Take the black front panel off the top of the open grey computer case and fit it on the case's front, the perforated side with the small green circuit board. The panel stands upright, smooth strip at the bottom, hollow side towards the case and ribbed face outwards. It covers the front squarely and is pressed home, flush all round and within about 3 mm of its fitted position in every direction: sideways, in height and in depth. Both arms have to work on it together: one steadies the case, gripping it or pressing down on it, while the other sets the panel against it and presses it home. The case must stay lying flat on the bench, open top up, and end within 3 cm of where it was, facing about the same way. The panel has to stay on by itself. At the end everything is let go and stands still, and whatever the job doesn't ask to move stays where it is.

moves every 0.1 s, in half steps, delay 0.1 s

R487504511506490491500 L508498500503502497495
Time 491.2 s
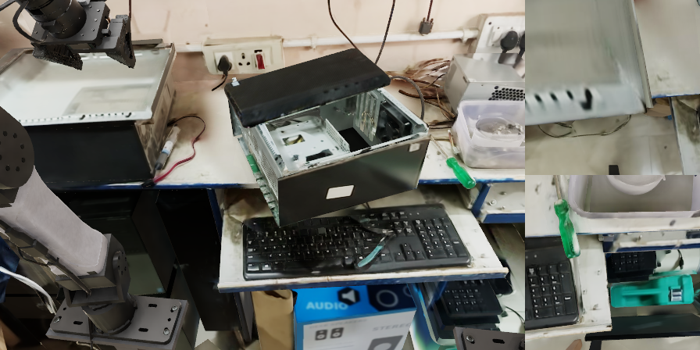C542 R604564368507589545599498489094 L432561393511587547598497482094

R474508522513478481500 L516496500503506495495
R463508532520470472500 L525494500506508491492
R464494536528466466500 L532490502507510487494
R468484541534466464494 L537486500510512486492
R471484546535466462494 L540482498510512484494
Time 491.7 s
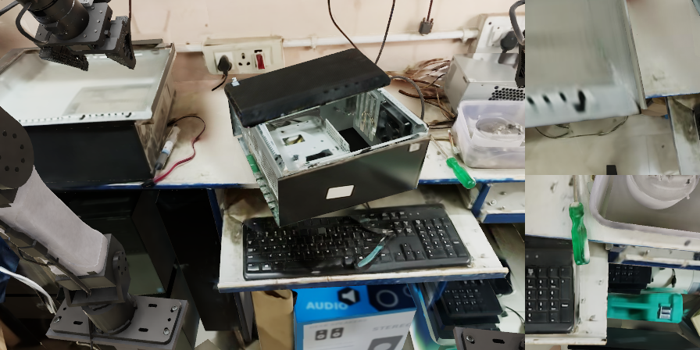C542 R596570372508586551599487506092 L433562394514587547598495480082

R470486550537466462495 L542480497513514483492
R470484552537464462500 L543478495513514483494
R468482551539466463500 L543476495513514483492
R466476551539466463500 L543474495513514483494
R462476550541466463500 L543476495513514483492
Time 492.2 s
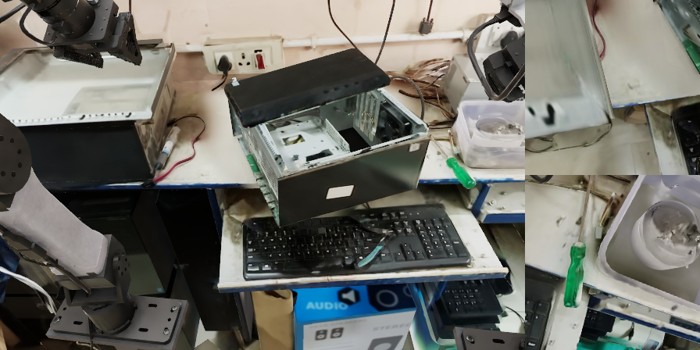C542 R589574377510577563592469525087 L438561394521585549596490475071

R462474550541466463500 L543476493513514483494
R460474549543466464494 L544474491513514481492
R456470548543466464494 L544472491513514481495
R454468548543466464495 L542472490513514481495
R452466547545466464500 L542474490513514483500
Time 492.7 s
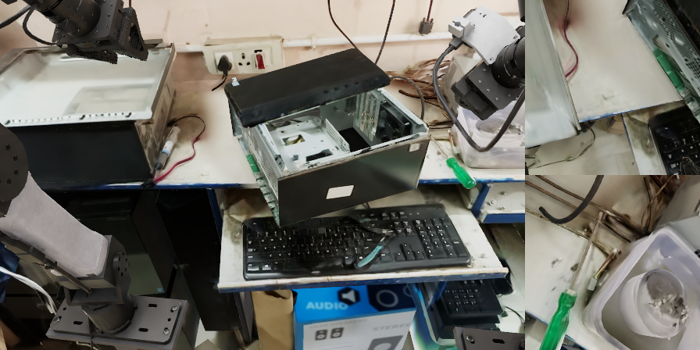C542 R579579384507566575575447539081 L443559393530581550594485469059

R451466545545468464500 L542474488513514483500
R449466542545468464500 L542472488513514483500
R446462540547468465500 L542472488513514481500
R447462538546468467500 L542472488511516480500
R445464537546468467500 L543472487511516480500
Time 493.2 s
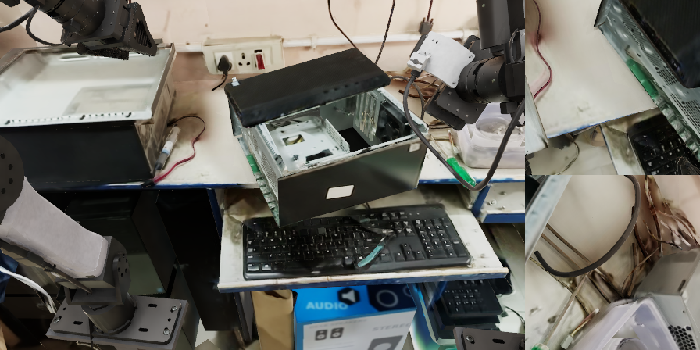C542 R569583389499552585552427545080 L447557393538577551591480463058

R443466537544468466500 L543470487511516482500
R439472536544468466500 L541470484513516483500
R437476533542470466500 L541470484513516483500
R436478531542470466500 L540470484513516481500
R435474528544470468500 L540468484511516480500
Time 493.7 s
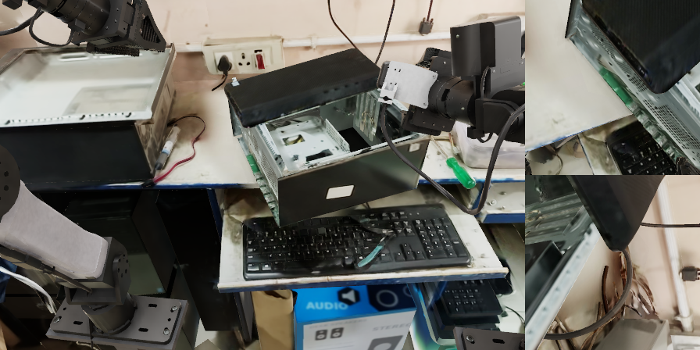C542 R558585394489538592525412540080 L452556391546573551587476457058

R440472525543470470500 L538468483511516482500
R445470521540472475500 L538470483510516484500
R450468518537476479500 L534472482510514484500
R460466512530482487500 L527474484510512486500
R463470509525482490500 L524476486509510488500
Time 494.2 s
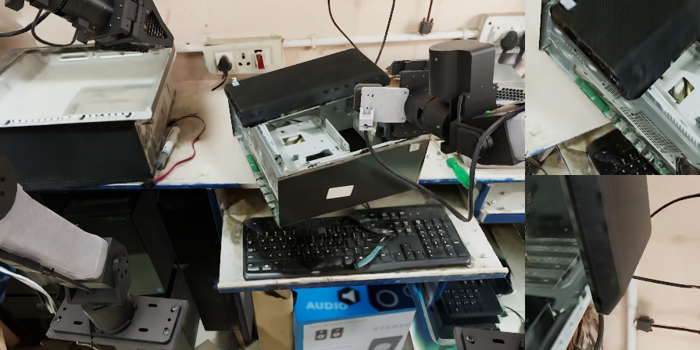C542 R549588397480527594502404528080 L456554390552569550583472451058

R467474506522484494500 L524476488509510488500
R465480505520484493500 L524478486509510488500
R466486503519484492500 L523478485509510488500
R466484503519484492500 L523476485507510489500
R467484501518484494500 L523476485507510489500
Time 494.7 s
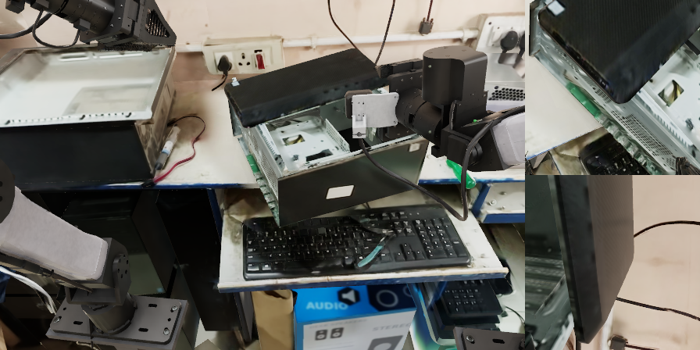C542 R546588399476521595494402520080 L457553389555567550581471449058

R469482500518484494500 L522476487507510489500
R475482500515488498500 L520476489509508490500
R480480499513490499500 L518478488508508492500
R484480498510492503500 L516478488508508492500
R484484498508492502500 L516480488506508491500
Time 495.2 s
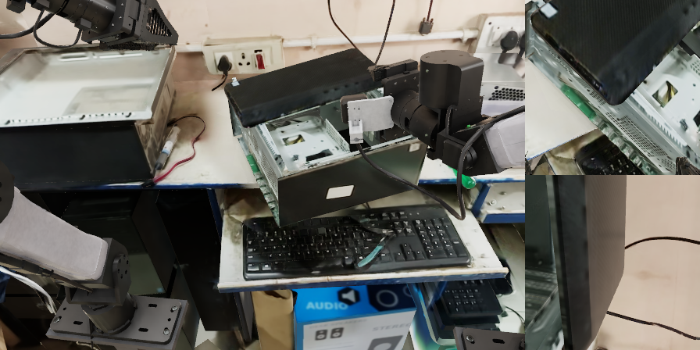C542 R543588399472518594490402516080 L458553389556566549580470448058

R484484498508494502500 L516480488506506491500
R486486498508494502500 L513482491506506493500
R492492498504496501500 L508488494505504495500
L504494499
hold
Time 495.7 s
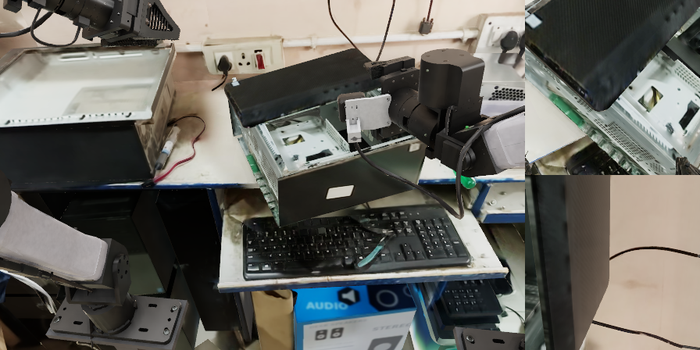C542 R541586399469514594490401512080 L460550388560563550577469445058

hold
hold
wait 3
R489512524496502499500
R475524547492502498500
R463528569490502497500
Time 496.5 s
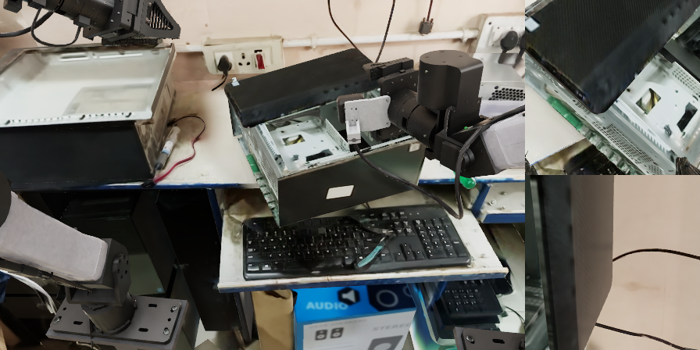C542 R541588400469517594489402514080 L460550388561562550577469444058

R459510578496504501500
R462496575
R466498574503504505500
R472500573507502506500
R474496576511502507500
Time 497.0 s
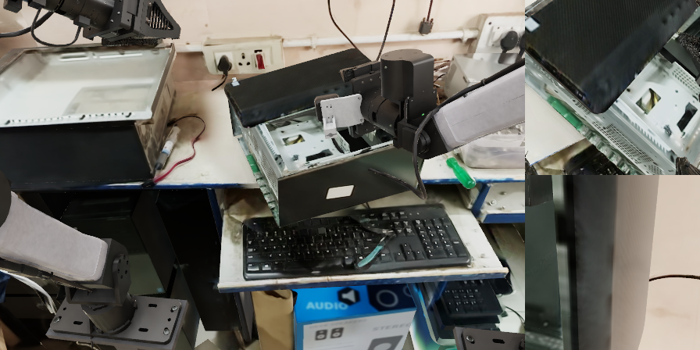C542 R533596414469523592486403519080 L460550388561562550577469444058

R485486556511504507460
R491476533509502506460
R499468518509502506460
R500468516509502506460
R500470516507502506469
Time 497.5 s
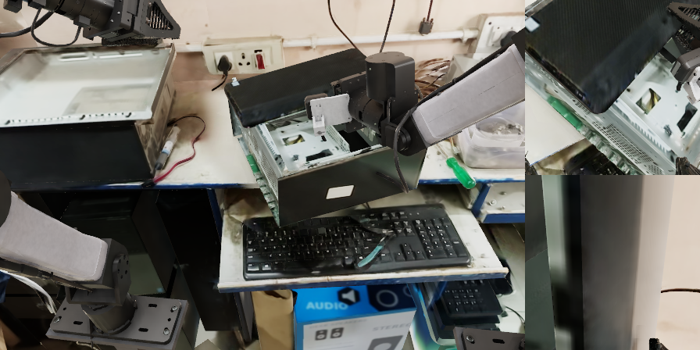C542 R530595420469516594491401514015 L460550388561562550577469444058

R501494511501502498486
R502526499489502493489
R502524501491502494489
R504524501491502494489
R504488501501500496490
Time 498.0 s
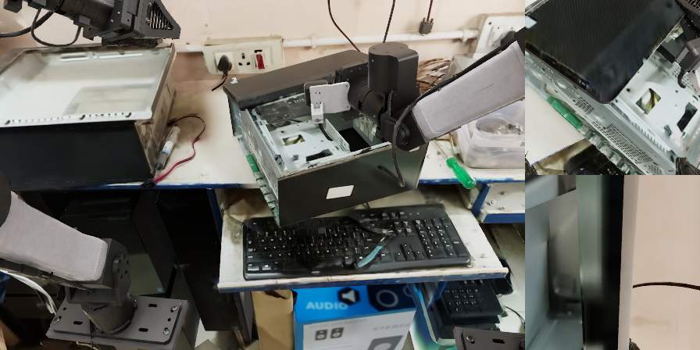C542 R530592422469513594492401512011 L460550388561562550577469444058

R502452499510500501490
R502408499518500503490
R503364497526500505490
R505368497527500507490
R505378497528500510490
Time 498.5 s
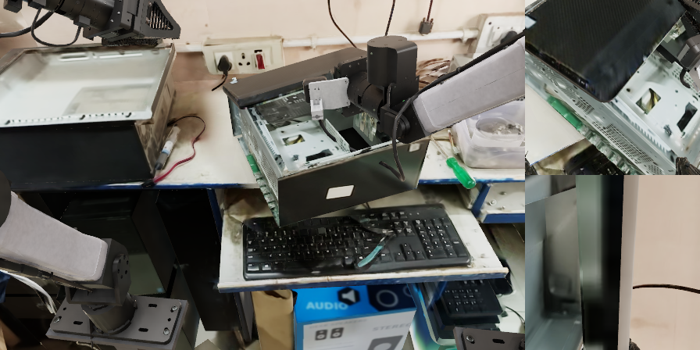C542 R530590422469516594489401513011 L460550388561562550577469444058

R505386497529500516490
R504388499529500516490
R504388499529500516490
R504388499529500516490
R502392499528500518490
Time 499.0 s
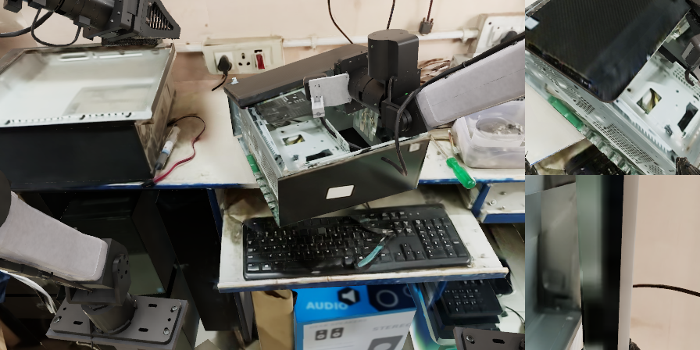C542 R530587422469516594486402513011 L460550388560562550577469444058

R500402500528500518490
R498428499523500516490
R496454501517500513490
R498472501512500509490
R498478501508500508490
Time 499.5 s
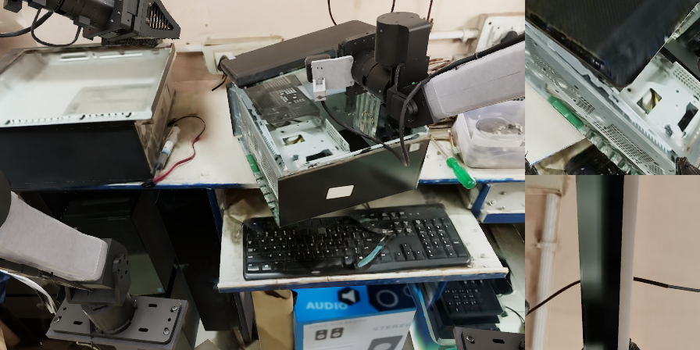C542 R531577422469507595491401504011 L460550388560562550577469444058

R498486501507500506490
R498494501
hold
R498506499
R500510500
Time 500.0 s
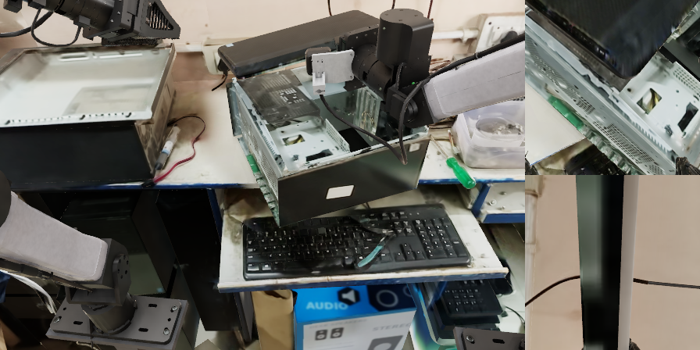C542 R530574422468501595495400499011 L460550388560562550577469444058

R499512502
R499512502
R500512500
R499512502
R499512502
R500512500
R508506494489494511490 L510496511504500491500
R516498486483488525490 L520490520510500484500
R519492476476482535490 L528480526517502475500
R524482465473480540490 L537460526525504469500
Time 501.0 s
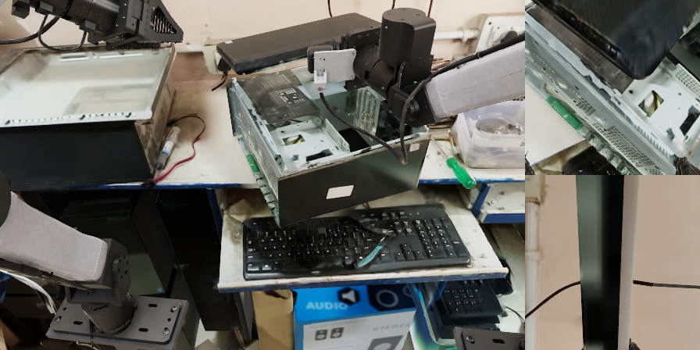C542 R532574422465502594503400504011 L461553391562561550577466446058

R517476451472476542490 L538444520531506467500
R510480445470472544490 L542438515534508466500
R503490441466470543490 L541436511533512463500
R502498438464470542490 L540436506533512463500
R499500434463470540490 L539434502532514465500
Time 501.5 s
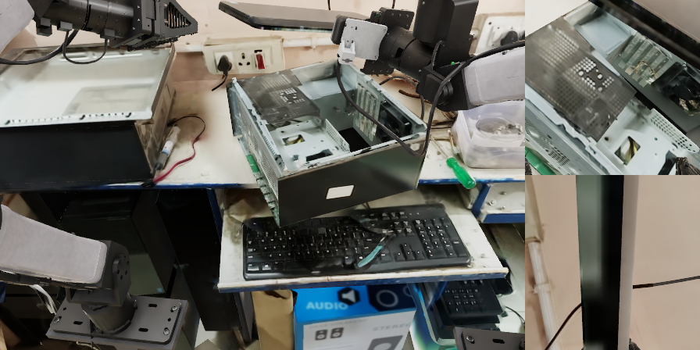C542 R536565415453501588529406516011 L467551395572543555570459441058

R498500431463468540490 L538434496532516465500
R494496428463468540490 L537432487534518466500
R493496426461468539490 L534434482533520467500
R489500423461466537490 L534436474533522467500
R490502421459466537490 L533434469533522469500
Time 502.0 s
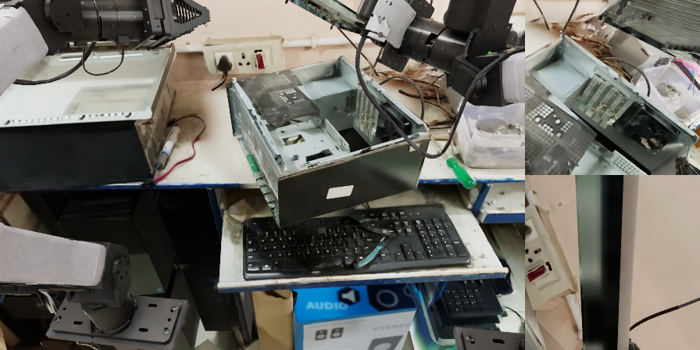C542 R537558405439499579548420536011 L473547395581523553558455432058

R488508420458466534490 L531440461532524471500
R487508418456466534490 L528440456532524471500
R483510417456464532490 L524444448532526473500
R483514417456464532490 L522448442532528473500
R483518417455462529490 L519452435531530475500
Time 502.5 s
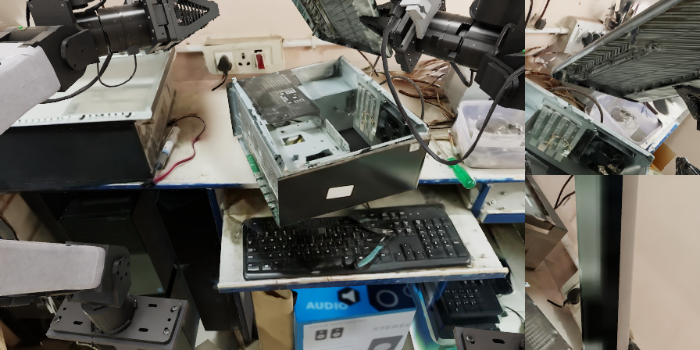C542 R535552391425495566555439558011 L477544390589504545542455421058

R482520419453462529490 L519456428531530477500
R480518418455462528490 L517460422532530480500
R478516418456462526490 L514466417532530482500
R478516418458462524490 L511474412531532483500
R476516419458462524490 L509482409531532485500
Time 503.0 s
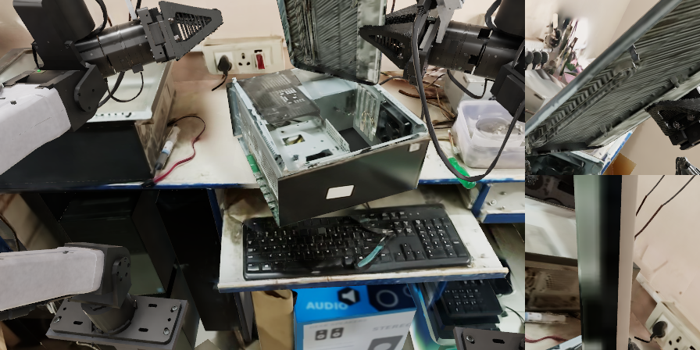C542 R532552379414494551550462578011 L480544380595490531524459412058

R475522421459462522490 L505490404530532487500
R471526422458462520490 L504496400532532488500
R467530423458460518490 L498502396531532492500
R468532427460462516490 L497506400531530494500
R477528446468472510490 L496500422524522496500
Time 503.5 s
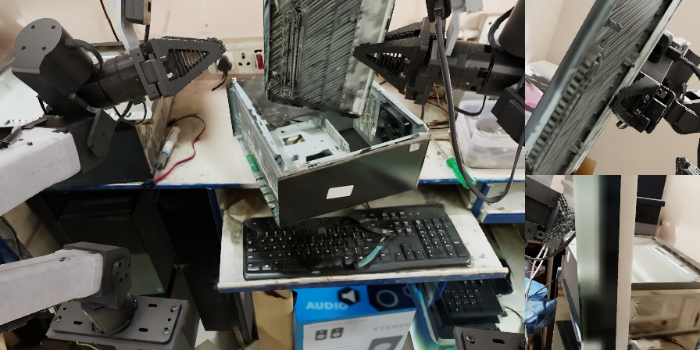C542 R527554365405490530531490594011 L482548363598480508502470404058

R480530451471474509490 L497492450519514497500
R481532456471476509490 L497486472513506497500
R479538455469478506490 L498490485507502498500
R481542464470480504490 L498494491
R482540475472484503490 L498496493
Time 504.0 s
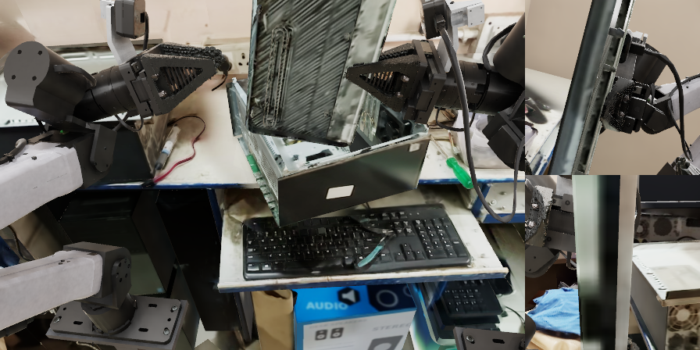C542 R524556357403486518518503598011 L482547358598479501496478403058

R486540482477488502490 L498496493
R487542486477492500490 L497498495
R489542489478492498490
R488540491480494499490
R487542493478494498490
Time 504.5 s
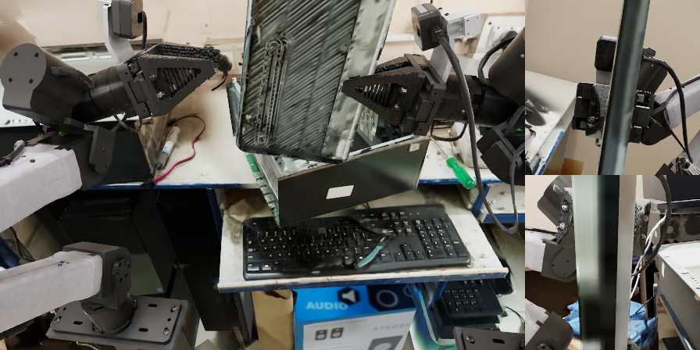C542 R522558353402484511509511599011 L481547356598478500496478402058

R489542495480496497490
R492540500483498495490
R495536505485500496490
R494536507485500494490
R494538507485500494490
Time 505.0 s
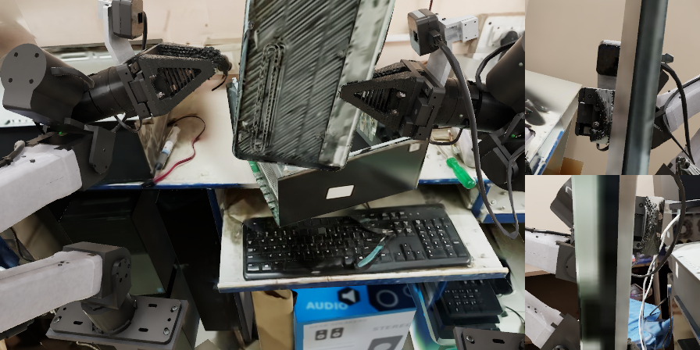C542 R521558351402483508506514599011 L481547356598478500496478402058

R494538507487502494490
R496534507487502494490
R496522507491502496490
R498512508495502497490
R498508508
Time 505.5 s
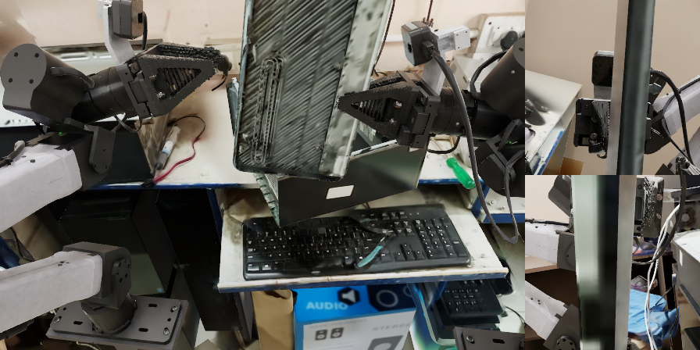C542 R520562351401485508505520598011 L481547356598478500496478402058

R498504506
R499500504
hold
R501496502
R502494501
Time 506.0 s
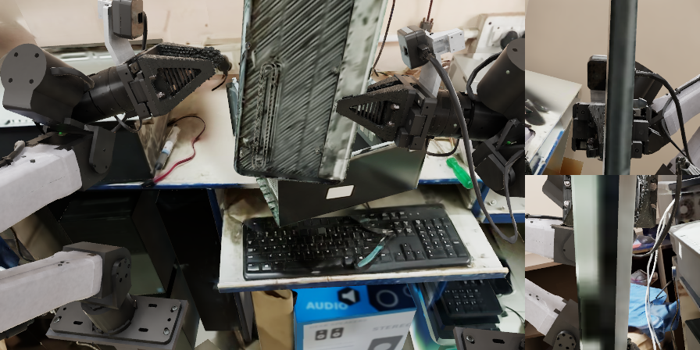C542 R520564352401487509506521597011 L481547356598478500496478402058

R502494501
R502494501
R502494501
R500494500
R500494500
R502494501 L521504497
R500494500 L536508495502500499500
R500496500 L544510497
R500496500 L531508514501490498500
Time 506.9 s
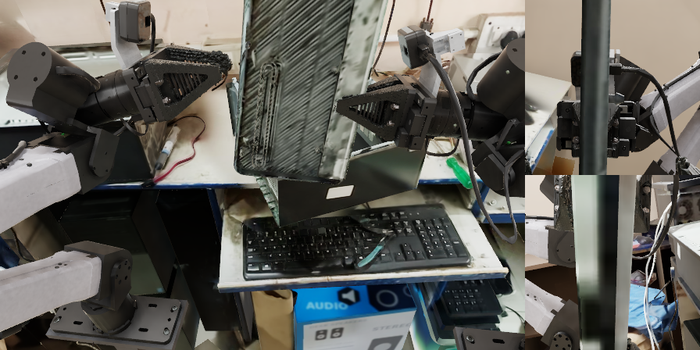C542 R520564352401487509506521598011 L485548353597478495491480402058

R500496500 L526502526498486499500
R500494500 L524496525500486500500
R500496500 L523490521500488500500
R500496500 L522484518502488499500
R500496500 L520482518502490499500
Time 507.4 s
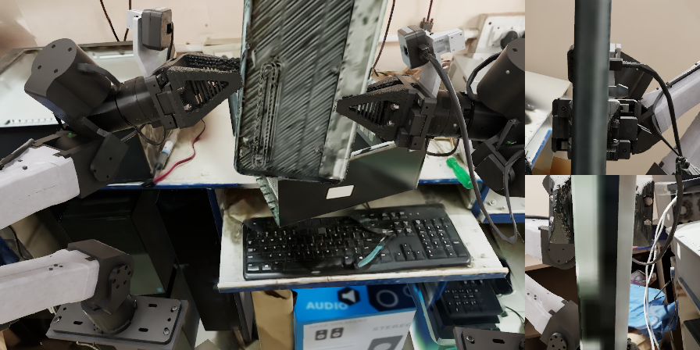C542 R520564352401487509506521598011 L490550353598478497492479403058

R500496500 L522484518502490499500
R500496500 L518484519502492499500
R500496500 L512484518502492499495
L508482517502492499495
L505482512504494499489
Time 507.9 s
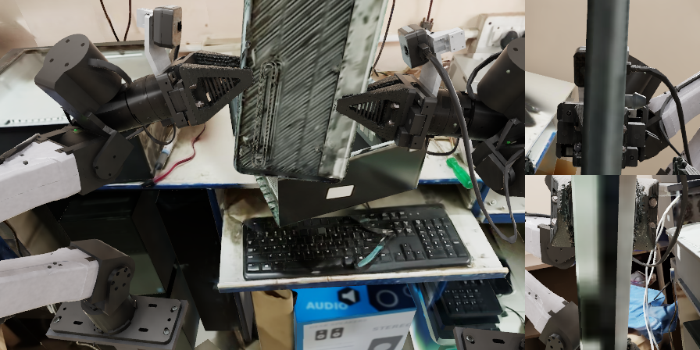C542 R520563352401486509506520598011 L493550354598478499494478403053

L506482510504494499491
L506482510504496499487
L506482508502496499491
L506486508502496499488
L505494505502498501492
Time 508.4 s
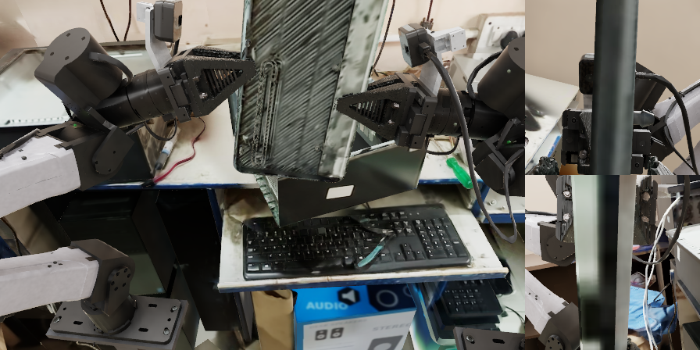C542 R520563352401486509506520598011 L493548355597478500495480402035

L503498503500498500468
L501500502500500500471
L499502502500500500489
R501500496 L500502500498500499488
R501500496 L500502500496502499488
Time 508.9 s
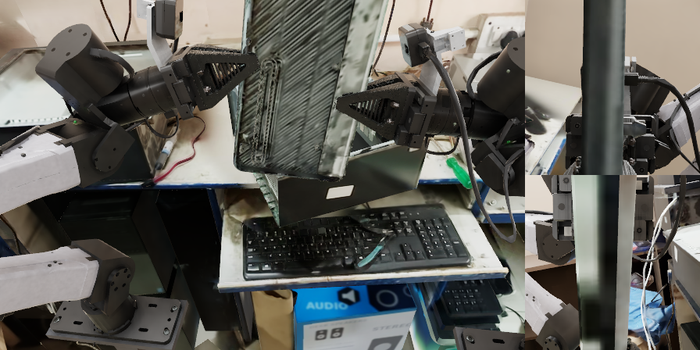C542 R520563352402486510507521598011 L494547355597478501497482402013

R501500496
R501500496
R499500496
R499500496
R499500496
R499500496
R499500496
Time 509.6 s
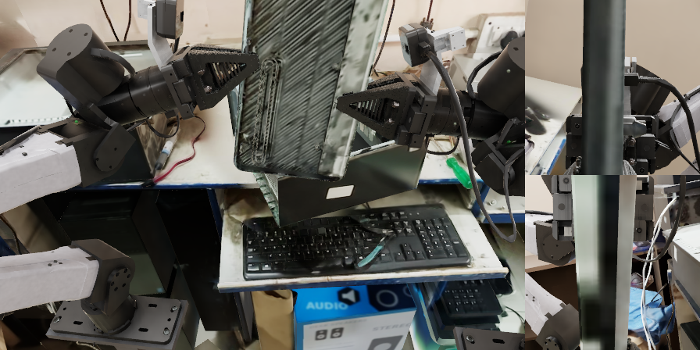C542 R520563352402486510507521598011 L494547355597477501497481402013

R499500496 L499500496
R499500496 L499500496
R499500496
hold
hold
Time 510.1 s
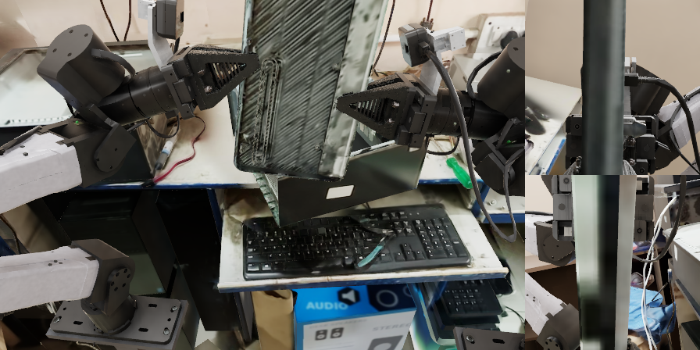C542 R520563353402486510507522597011 L494547356597477501496481402013

hold
R501500496502500501540
R501498498502500501540
R500500500500500500529
R499508502492502498500 L500496500510496501490
R499512504490502499500 L500494500513496499490
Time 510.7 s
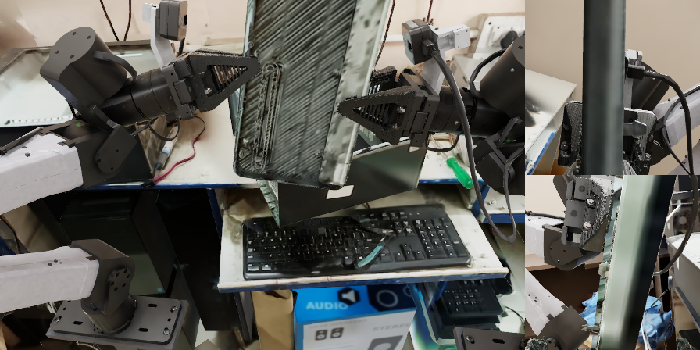C542 R520561351402484508506516599051 L494549356598478500495474404013

R499514504488502499500 L498492499513496499490
R500516508488502497500 L498490499513496499490
R530520506488502497500 L474478505506492502490
R559526503488502497500 L449466511499488504490
R575528499490502497500 L435454510495488503490
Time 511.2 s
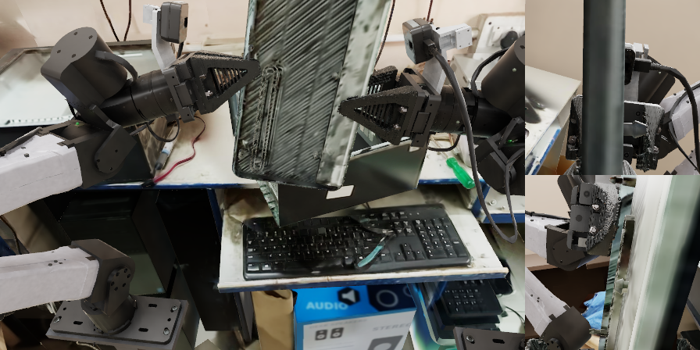C542 R522562352402485509506517598051 L493549357598480503498476403013

R549512496492500500500 L447450505486484507490
R516496496496498501500 L467460501474482512490
R499494504494502500500 L472478505464474517490
R494492513494506500500 L471494515460466518490
R494492521492510498500 L464516526455458521490
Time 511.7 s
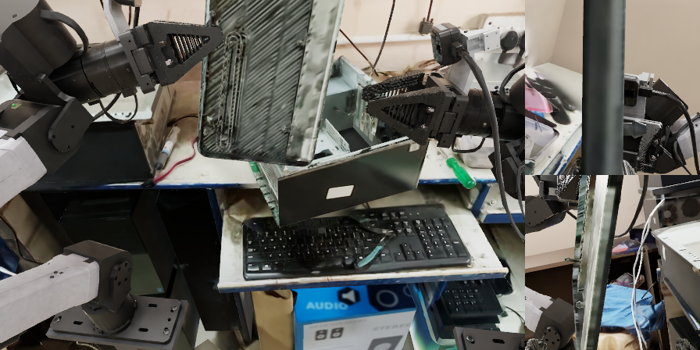C542 R529564353402486513510521597051 L484539357597485516511471405013

R494492531492516498500 L461528529455454523490
R495496536490518497496 L455534528457452524490
R495500536489518495500 L453538523458452524490
R497504536489520493500 L448540517462454525490
R497504534491520494500 L447538513464456526490
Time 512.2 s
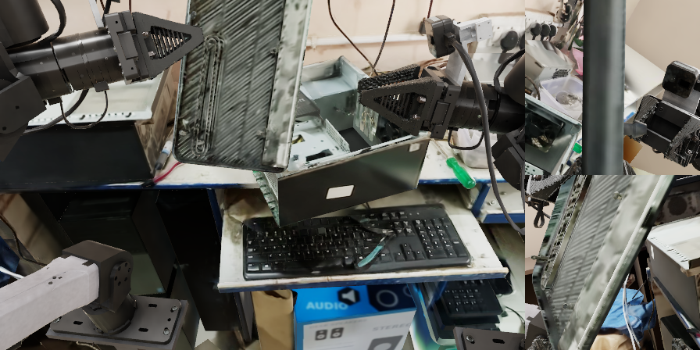C542 R528562356403488519516525596047 L477541360590504543539453421013

R498506531492520492500 L446538510469458525490
R498508531492518492500 L446536510469460525490
R499508529492518490495 L446536515469460525490
R499508527493518488495 L448536517468462527490
R500512523493518486500 L449536522468462527490
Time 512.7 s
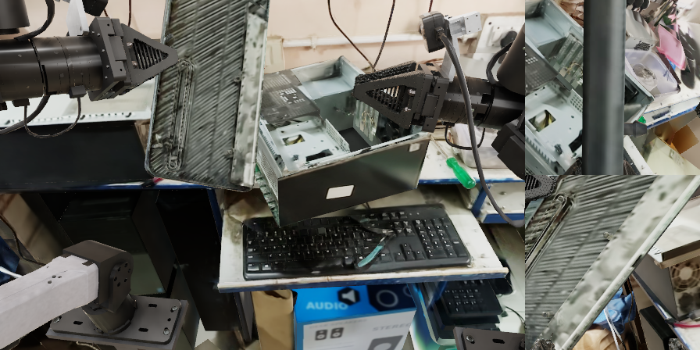C542 R527563360405494529527528592043 L466548362572531562568448448013

R503512521493518486500 L450536526468462527490
R504516518494516484500 L453534529471462525490
R504516516494516484500 L456532532471462523490
R505516512494516482500 L461530539471460523490
R506516510496514482500 L465528545473460524490
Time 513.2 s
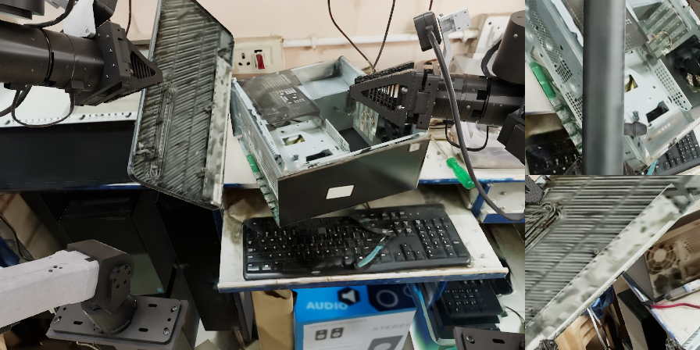C542 R527564362407502537536529589043 L459556366552555565584455471013

R506518508497514481495 L476532554473460524490
R507520506497512481495 L480536559473458524490
R508520502497512481500 L491542564475460522490
R510516501497510481500 L501544566477460523490
R508512500498508483500 L503530550486468515490
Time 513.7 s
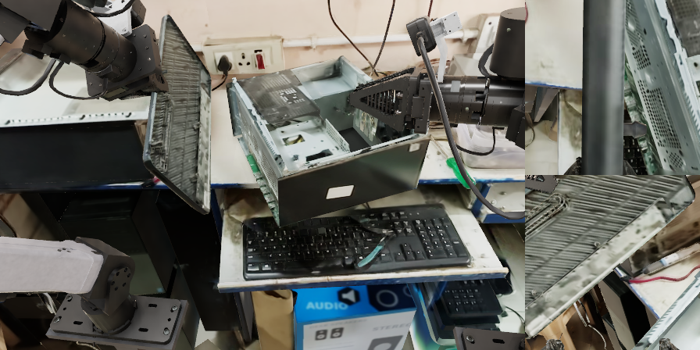C542 R528568362411514543545528585038 L457566377526577559595470497012

R508510500500508485500 L511532546488470513490
R507512496500506485500 L513534545491472512490
R510510494500506485500 L524544552488472513490
R510506494500506484500 L528556551486474513490
R510506494500504484500 L533558548489474511490
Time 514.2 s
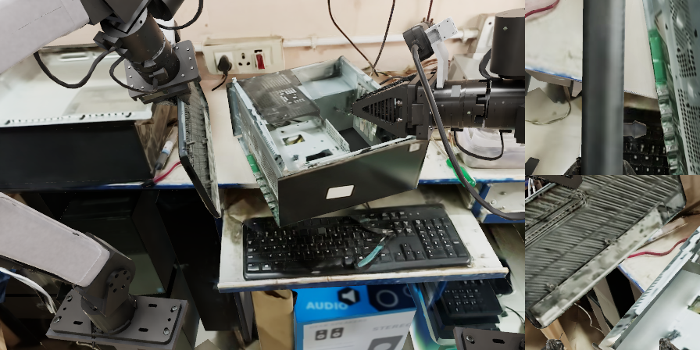C542 R529570361414523546551526582038 L462578385507587549598484513012

R510506492500504484500 L534552544494476509490
R508506494501502488500 L527534538498480506490
R506504493501502490494 L522528533501482502490
R506502493503502490494 L518522527501484502490
R505500495503502490500 L516524525501484502490
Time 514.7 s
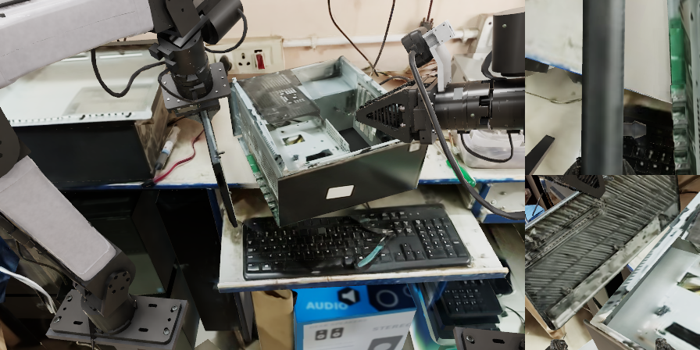C542 R530573360417530547554523581034 L468590391497591541597493522012

R505496495504500493500 L515526523501486504490
R505494497503500495500 L513520520501488504490
R503494497 L510516517501490504490
R503490497505500495500 L507514514501490504490
R502488499505500497500 L507512514501490502490
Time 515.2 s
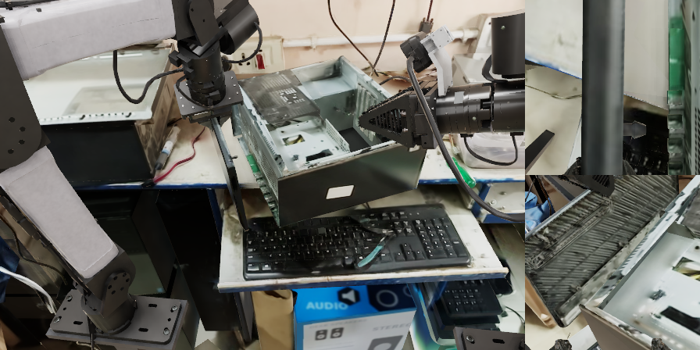C542 R531574359419534547556522580033 L471595393494592538597496526012

R502488499 L507510514501490502490
R502490499505500497500 L507512512501490504490
R501490498 L503510511501492504490
R500488500 L502504509503492503490
R500486500 L497498510503492503490
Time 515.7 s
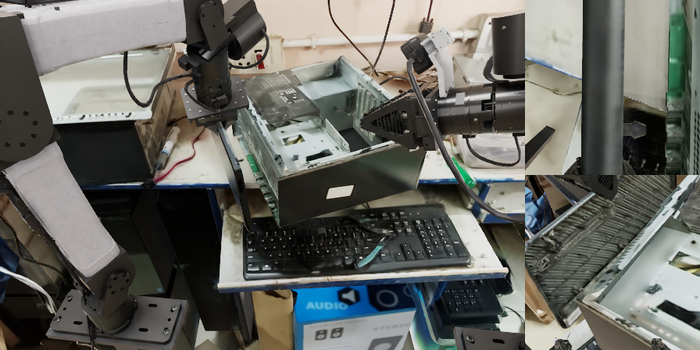C542 R532575359420536548557520580033 L472598394493593536596497527012

R500486500 L498498508503494503490
R500486500 L496498507503494503490
R500488500 L496498507503494503490
R500492500 L498498508503494503490
R500496500 L499498504
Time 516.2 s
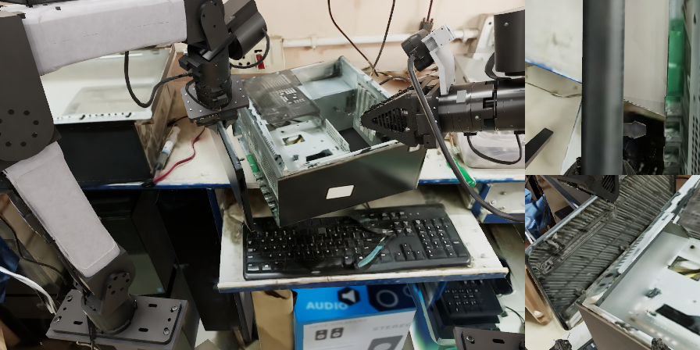C542 R532573359420535548557519580033 L472598394492592537596497529012

hold
hold
hold
hold
hold
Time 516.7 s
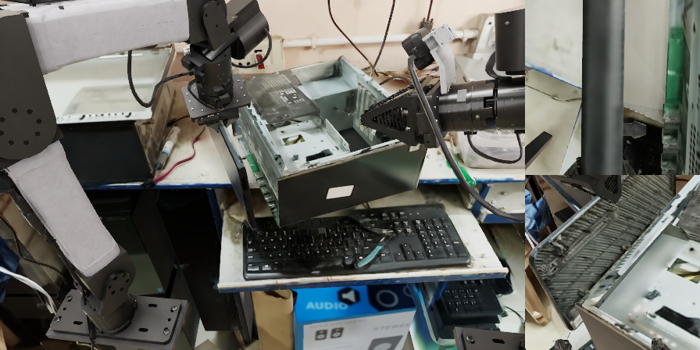C542 R532573359420535549557518580033 L472597395491592538595497530012

R496514524494512492500 L504508501
R494528546490524483500 L510514503
R491544566485534477500 L515520504499502502490
R496556578480542474500 L519522507
R503566583479546472500 L522520510
R507562583479548472500 L522520512
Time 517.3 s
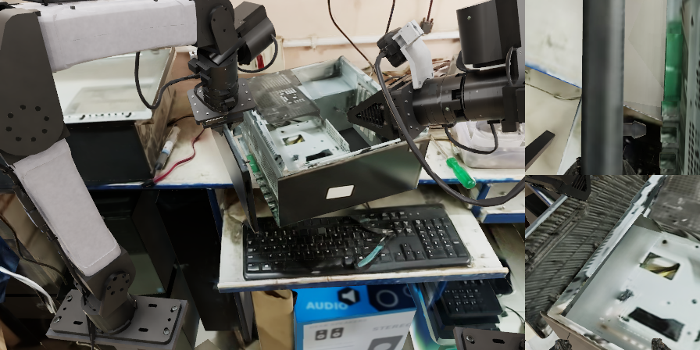C542 R528577366430546555567515573033 L474600395490592537596499529012

R508554581482550473500 L516514510
R506556580482550473500 L511506507
R508560579480552472500 L505502505
R511562577480552472500 L503500505
R512564571482548475500 L503500505
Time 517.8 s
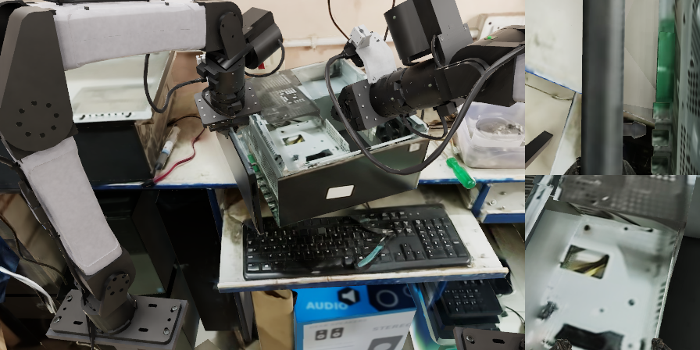C542 R526586383458564565586506550033 L476602396489592537596499530012

R512568565483544477500 L503500505
R514556541488534482500
R513556530491526487500
R511556521494520492500
R506556524493516494500
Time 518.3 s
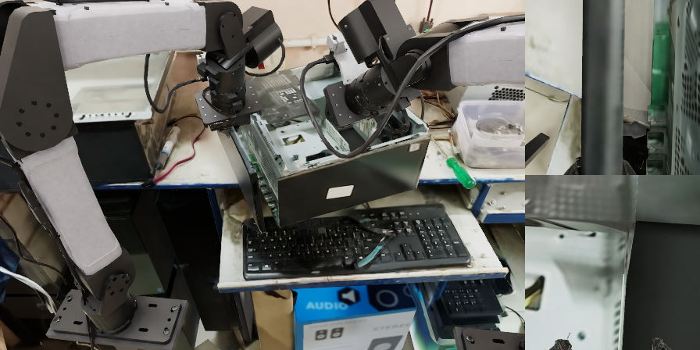C542 R526593391475570567593499536033 L476602396490592538596498530012

R500554523495512497500
R498546522498510499500
R498538522501508502500
R498538522501508502500
R501542519500508500500
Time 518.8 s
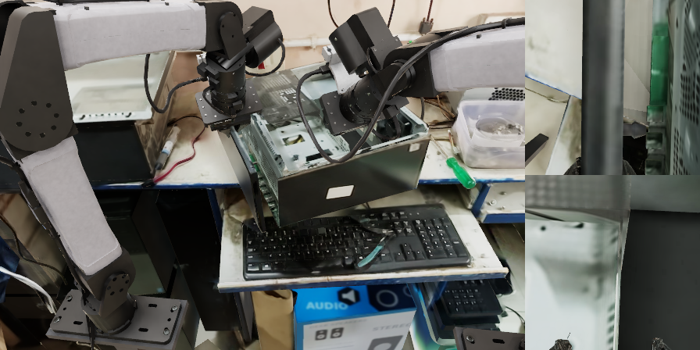C542 R525598393478572566594498534033 L477602397490592538595498530012

R504550516498508499500
R505550512498508499500
R508546510498508499500
R508542508496508499500
R508538508496508499500
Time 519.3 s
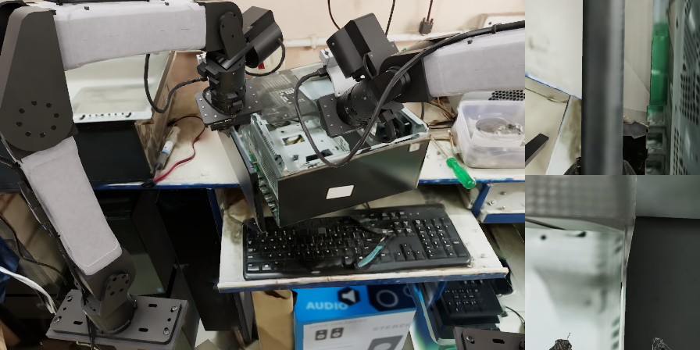C542 R524600394477571566594498534033 L477602397490592538595498530012

R507540506496508499500
R507540506496508499492
R509540506496508499492
R509534504497506497490
R505520503498504499493
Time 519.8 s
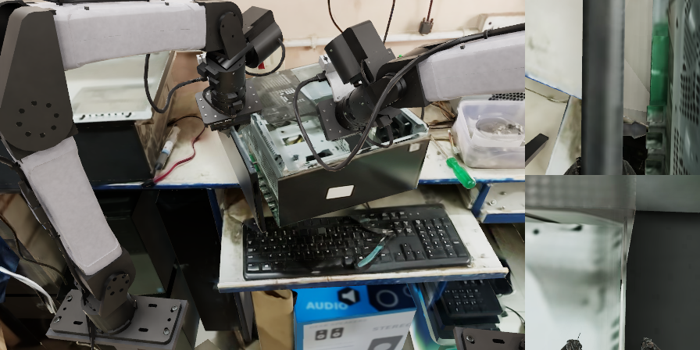C542 R524603394479572566594498533024 L477602397490592538595498530012

R505508505502504501491
R505508503500504500494
R506510502500504500484
R504508501500502500486
R500506500
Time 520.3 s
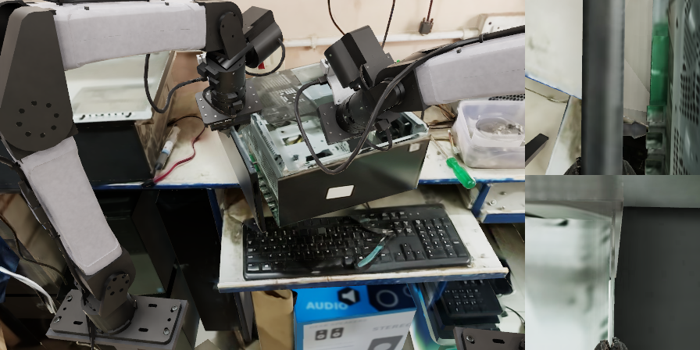C542 R525604395481572567595497531003 L477602397490592538595498530012

R498506499
R498506499
R498506499
R498506499
R498506499
R499506498
R498506499
R498506499
R499506498
R499506498
R498506499
R498506499
R499506498
R498506499
R498506499
R498504499 L512502503502500499490
R500500500500500500497 L523502508
L523502508
L528496510
L531496508502500492490
L531494508502500492490
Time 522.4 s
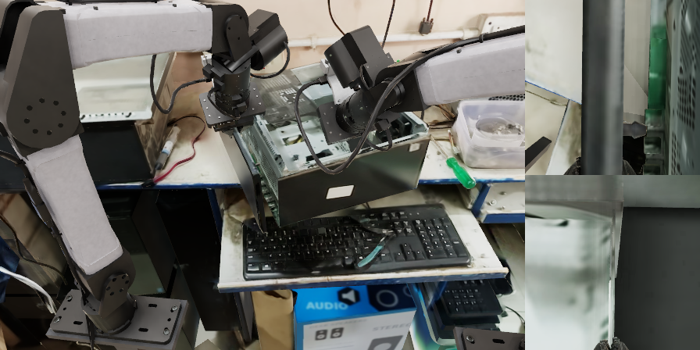C542 R525604395480572567595497531003 L478603397489591539596499529012

L531496506501500490490
L535496507501500488490
L535496507502500486490
L539496508502500484490
L541496509503500482490
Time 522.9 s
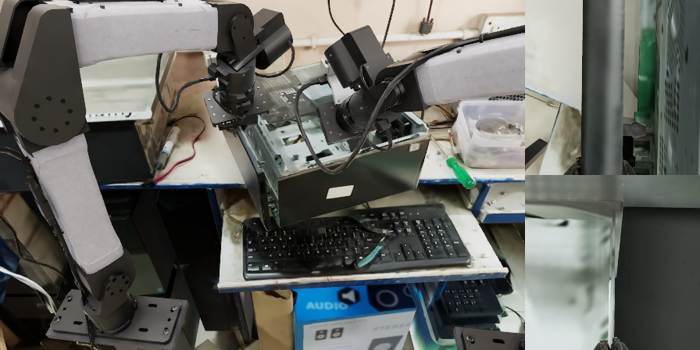C542 R525604395480572567595497531003 L479603398489591540596499530012

L540496506502502484490
L538496506502502484490
L538496506502502484490
L538496506502502484490
L538496506502502484490
L538496506502502484490
L537496508502500484490
L533496509502500484490
L530496510504500486490
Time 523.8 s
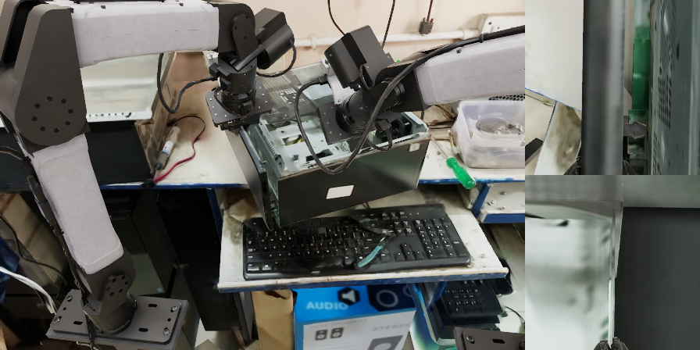C542 R525604395480572567595497531003 L480602398490591540596498529012

L528496510504500486490
L528496510504500486490
L528498510504500486490
L523498508503500488490
L523498508503500490490
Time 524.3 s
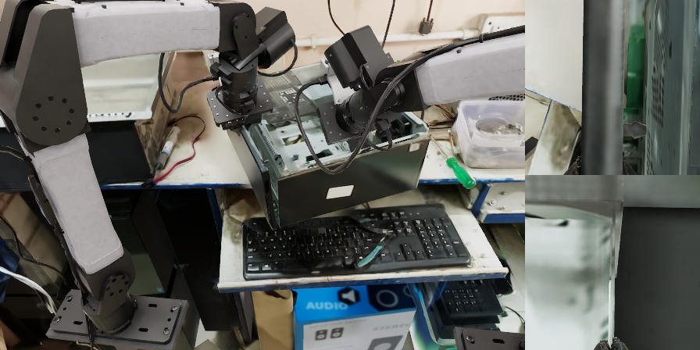C542 R525604395480572567595497531003 L481602398491591540595497530012

L523498508503502490490
L521498508503502490490
L519498507502504492490
L519498507502504492490
L519498507502504492490
L519498507502504492490
L519498507502504492490
L519498507502504492490
L519498507502504492490
L519498507502504492490
L519498507502504492490
L519498507502504492490
L525500509504506486490
L530500510505510481490
L532500511508512479490
L532500511508512479490
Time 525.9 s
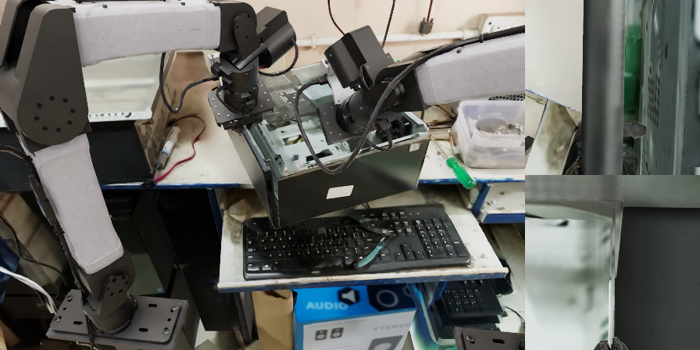C542 R525604395480572567595497531003 L482602398492591540595495531012

L534500511506510479490
L532500511505510481490
L532500511505508481490
L532500511502508486490
L534500511501508490490
L532500511500508494490
L532500511499506498490
L530500510499506496490
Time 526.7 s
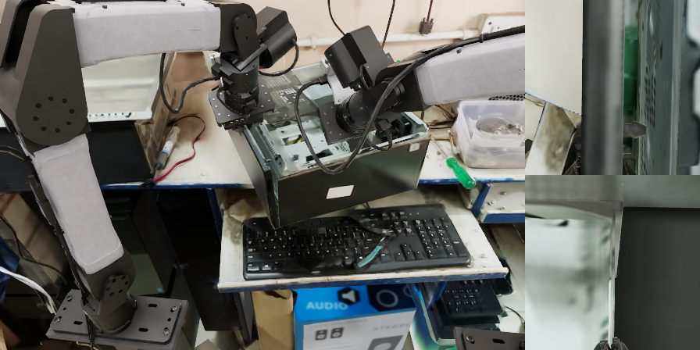C542 R525604395481572567595497531003 L482602399491591541596496529013

L528500510500504492490
R497500497 L525500507501504490490
R495500497 L526500505501504490490
R497500497 L526502505501504490490
L525502507501504490490
L525500507501504490490
L526502505501504490490
L526500505501504490490
L525500507501504490490
L525502507501504490490
L525500507501504490490
L526500505503504490490
L526502505501504490490
L525500507501504490490
R502500501 L508500502501502496490
L492500498500500500490
L492500498500500500514
L493502496500500500507
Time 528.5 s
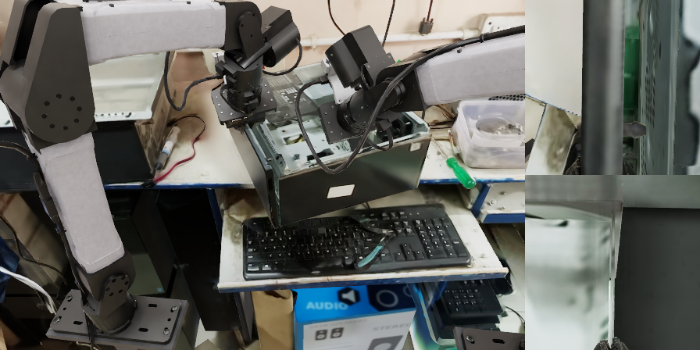C542 R525604395481572567595497530003 L483602399491591540596497529013

L491502496500500500510
L481502493
L483502493
L479502492498500506500
L481472487500502500505
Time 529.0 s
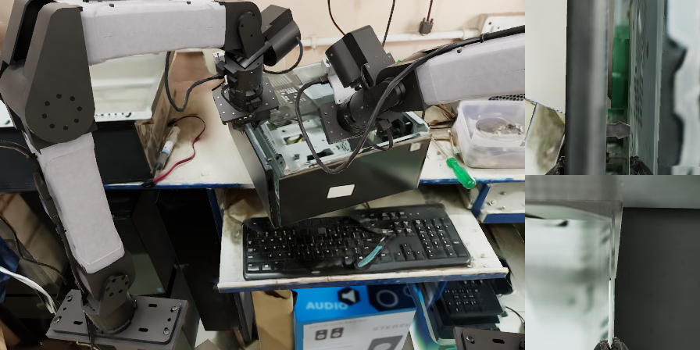C542 R525604395481572567595497530003 L484602400493591541595495529024

L480442482503502495505
L480442482
L474418474506500487500
L466400470508500479500
L463388467511500476500
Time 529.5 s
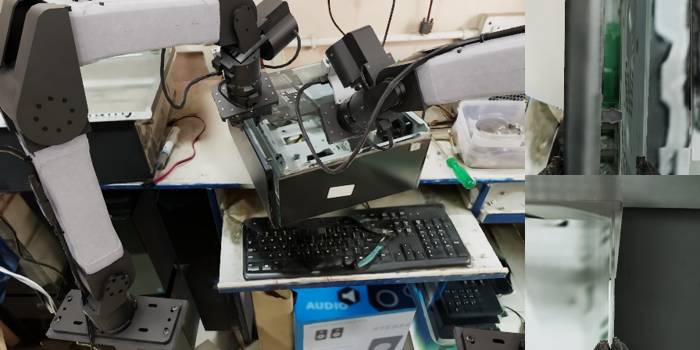C542 R526604395481572567595497530003 L485599399498591541595489529029

R500500500500500500540 L445384465513500473500
R500500500500500500540 L424400457510498478500
R500500500500498500525 L407436453501496490500
L398460446497498495500
L398478440495500497500
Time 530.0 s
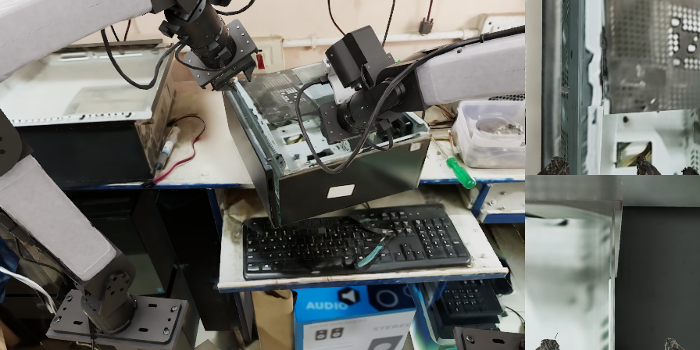C542 R525604395481572567595498530042 L483575396525581553587457525029

R502470494501498498505 L405492444493502502500
R504440491502498499505 L418498449492502506500
R506418487 L433510455491502512500
R504418491 L442528460487502517500
R509418482 L446532463487500519500
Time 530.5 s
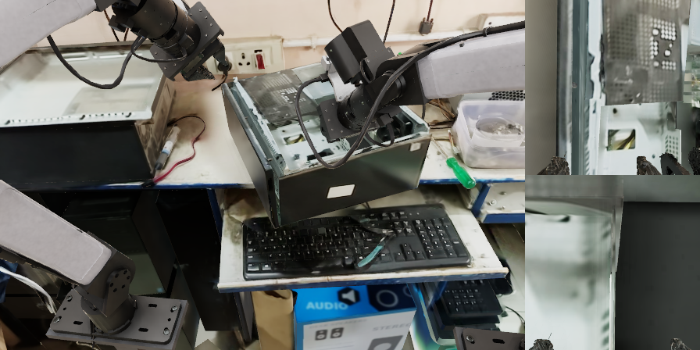C542 R526601395481573565595498530046 L476567393535575556581446523029

R513430473 L446532463488498522500
R514432469 L445530465488498522500
R510430472 L445532467490498522500
R509432475 L445532467488498522500
R508440479 L450528468489498520500
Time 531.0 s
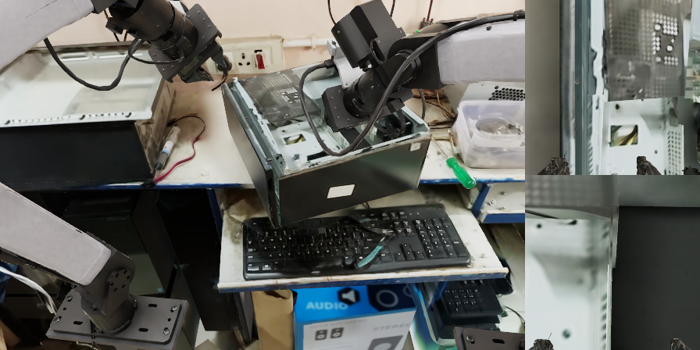C542 R527595391480573565595498531046 L475568392535575556581446522029

R509444482 L460528471487498519500
R508446484 L468532473485498517500
R510442484506502500500 L473530476486496515500
R510440484508504502500 L478522480489496511500
R509444488508504502500 L485514486492498508500
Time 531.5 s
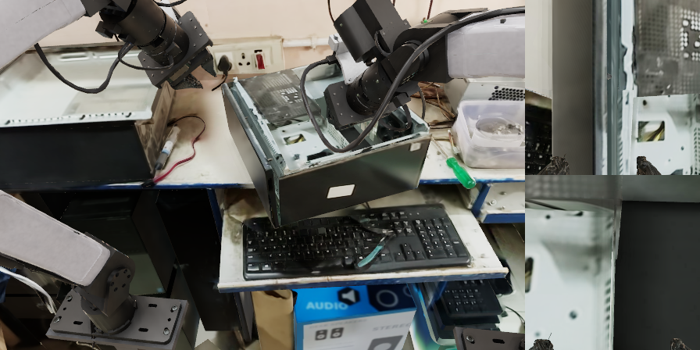C542 R528592389480574564595498532046 L471570389531579554584451523029

R509450490508504502500 L492508492495498503500
R508454494508504500500 L497502497
R507456496508504500500
R507454496508502500500
R507454496508502500500
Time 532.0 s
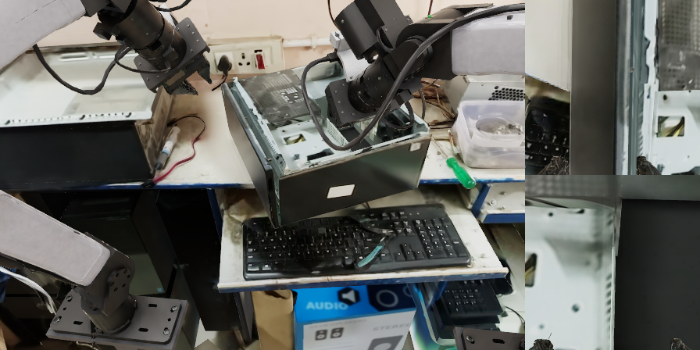C542 R528590388481574564595498532046 L469571388528581551585454525029

R505460497508502502500
R505476497
R502496499
R502506499 L504498501
R500504500 L504498501
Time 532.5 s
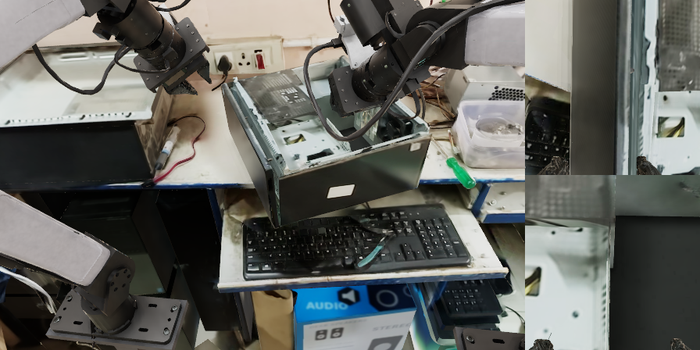C542 R529585387481572567595497530046 L469571388528581551585454526029

R499504502
R498504501 L504498501
hold
hold
hold
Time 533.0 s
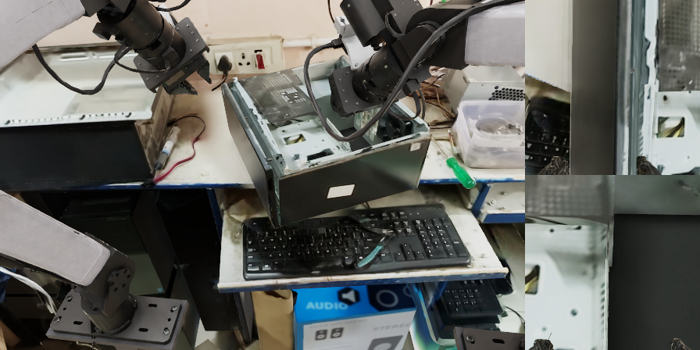C542 R529585387481572567595497530046 L469571388528581551585454526029

hold
hold
hold
hold
hold
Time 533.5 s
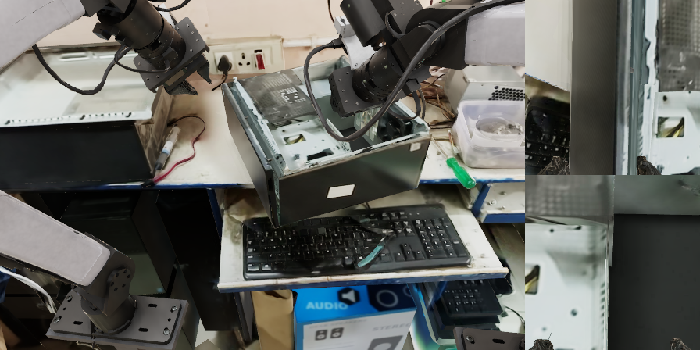C542 R529585387481572567595497530046 L469571388528581551585454526029

hold
hold
hold
hold
hold
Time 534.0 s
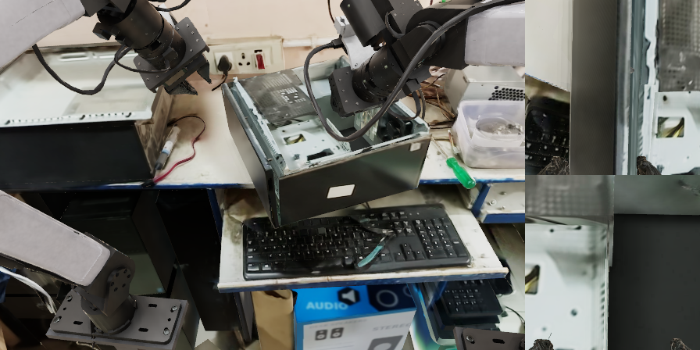C542 R529585387481572567595497530046 L469571388528581551585454526029

done
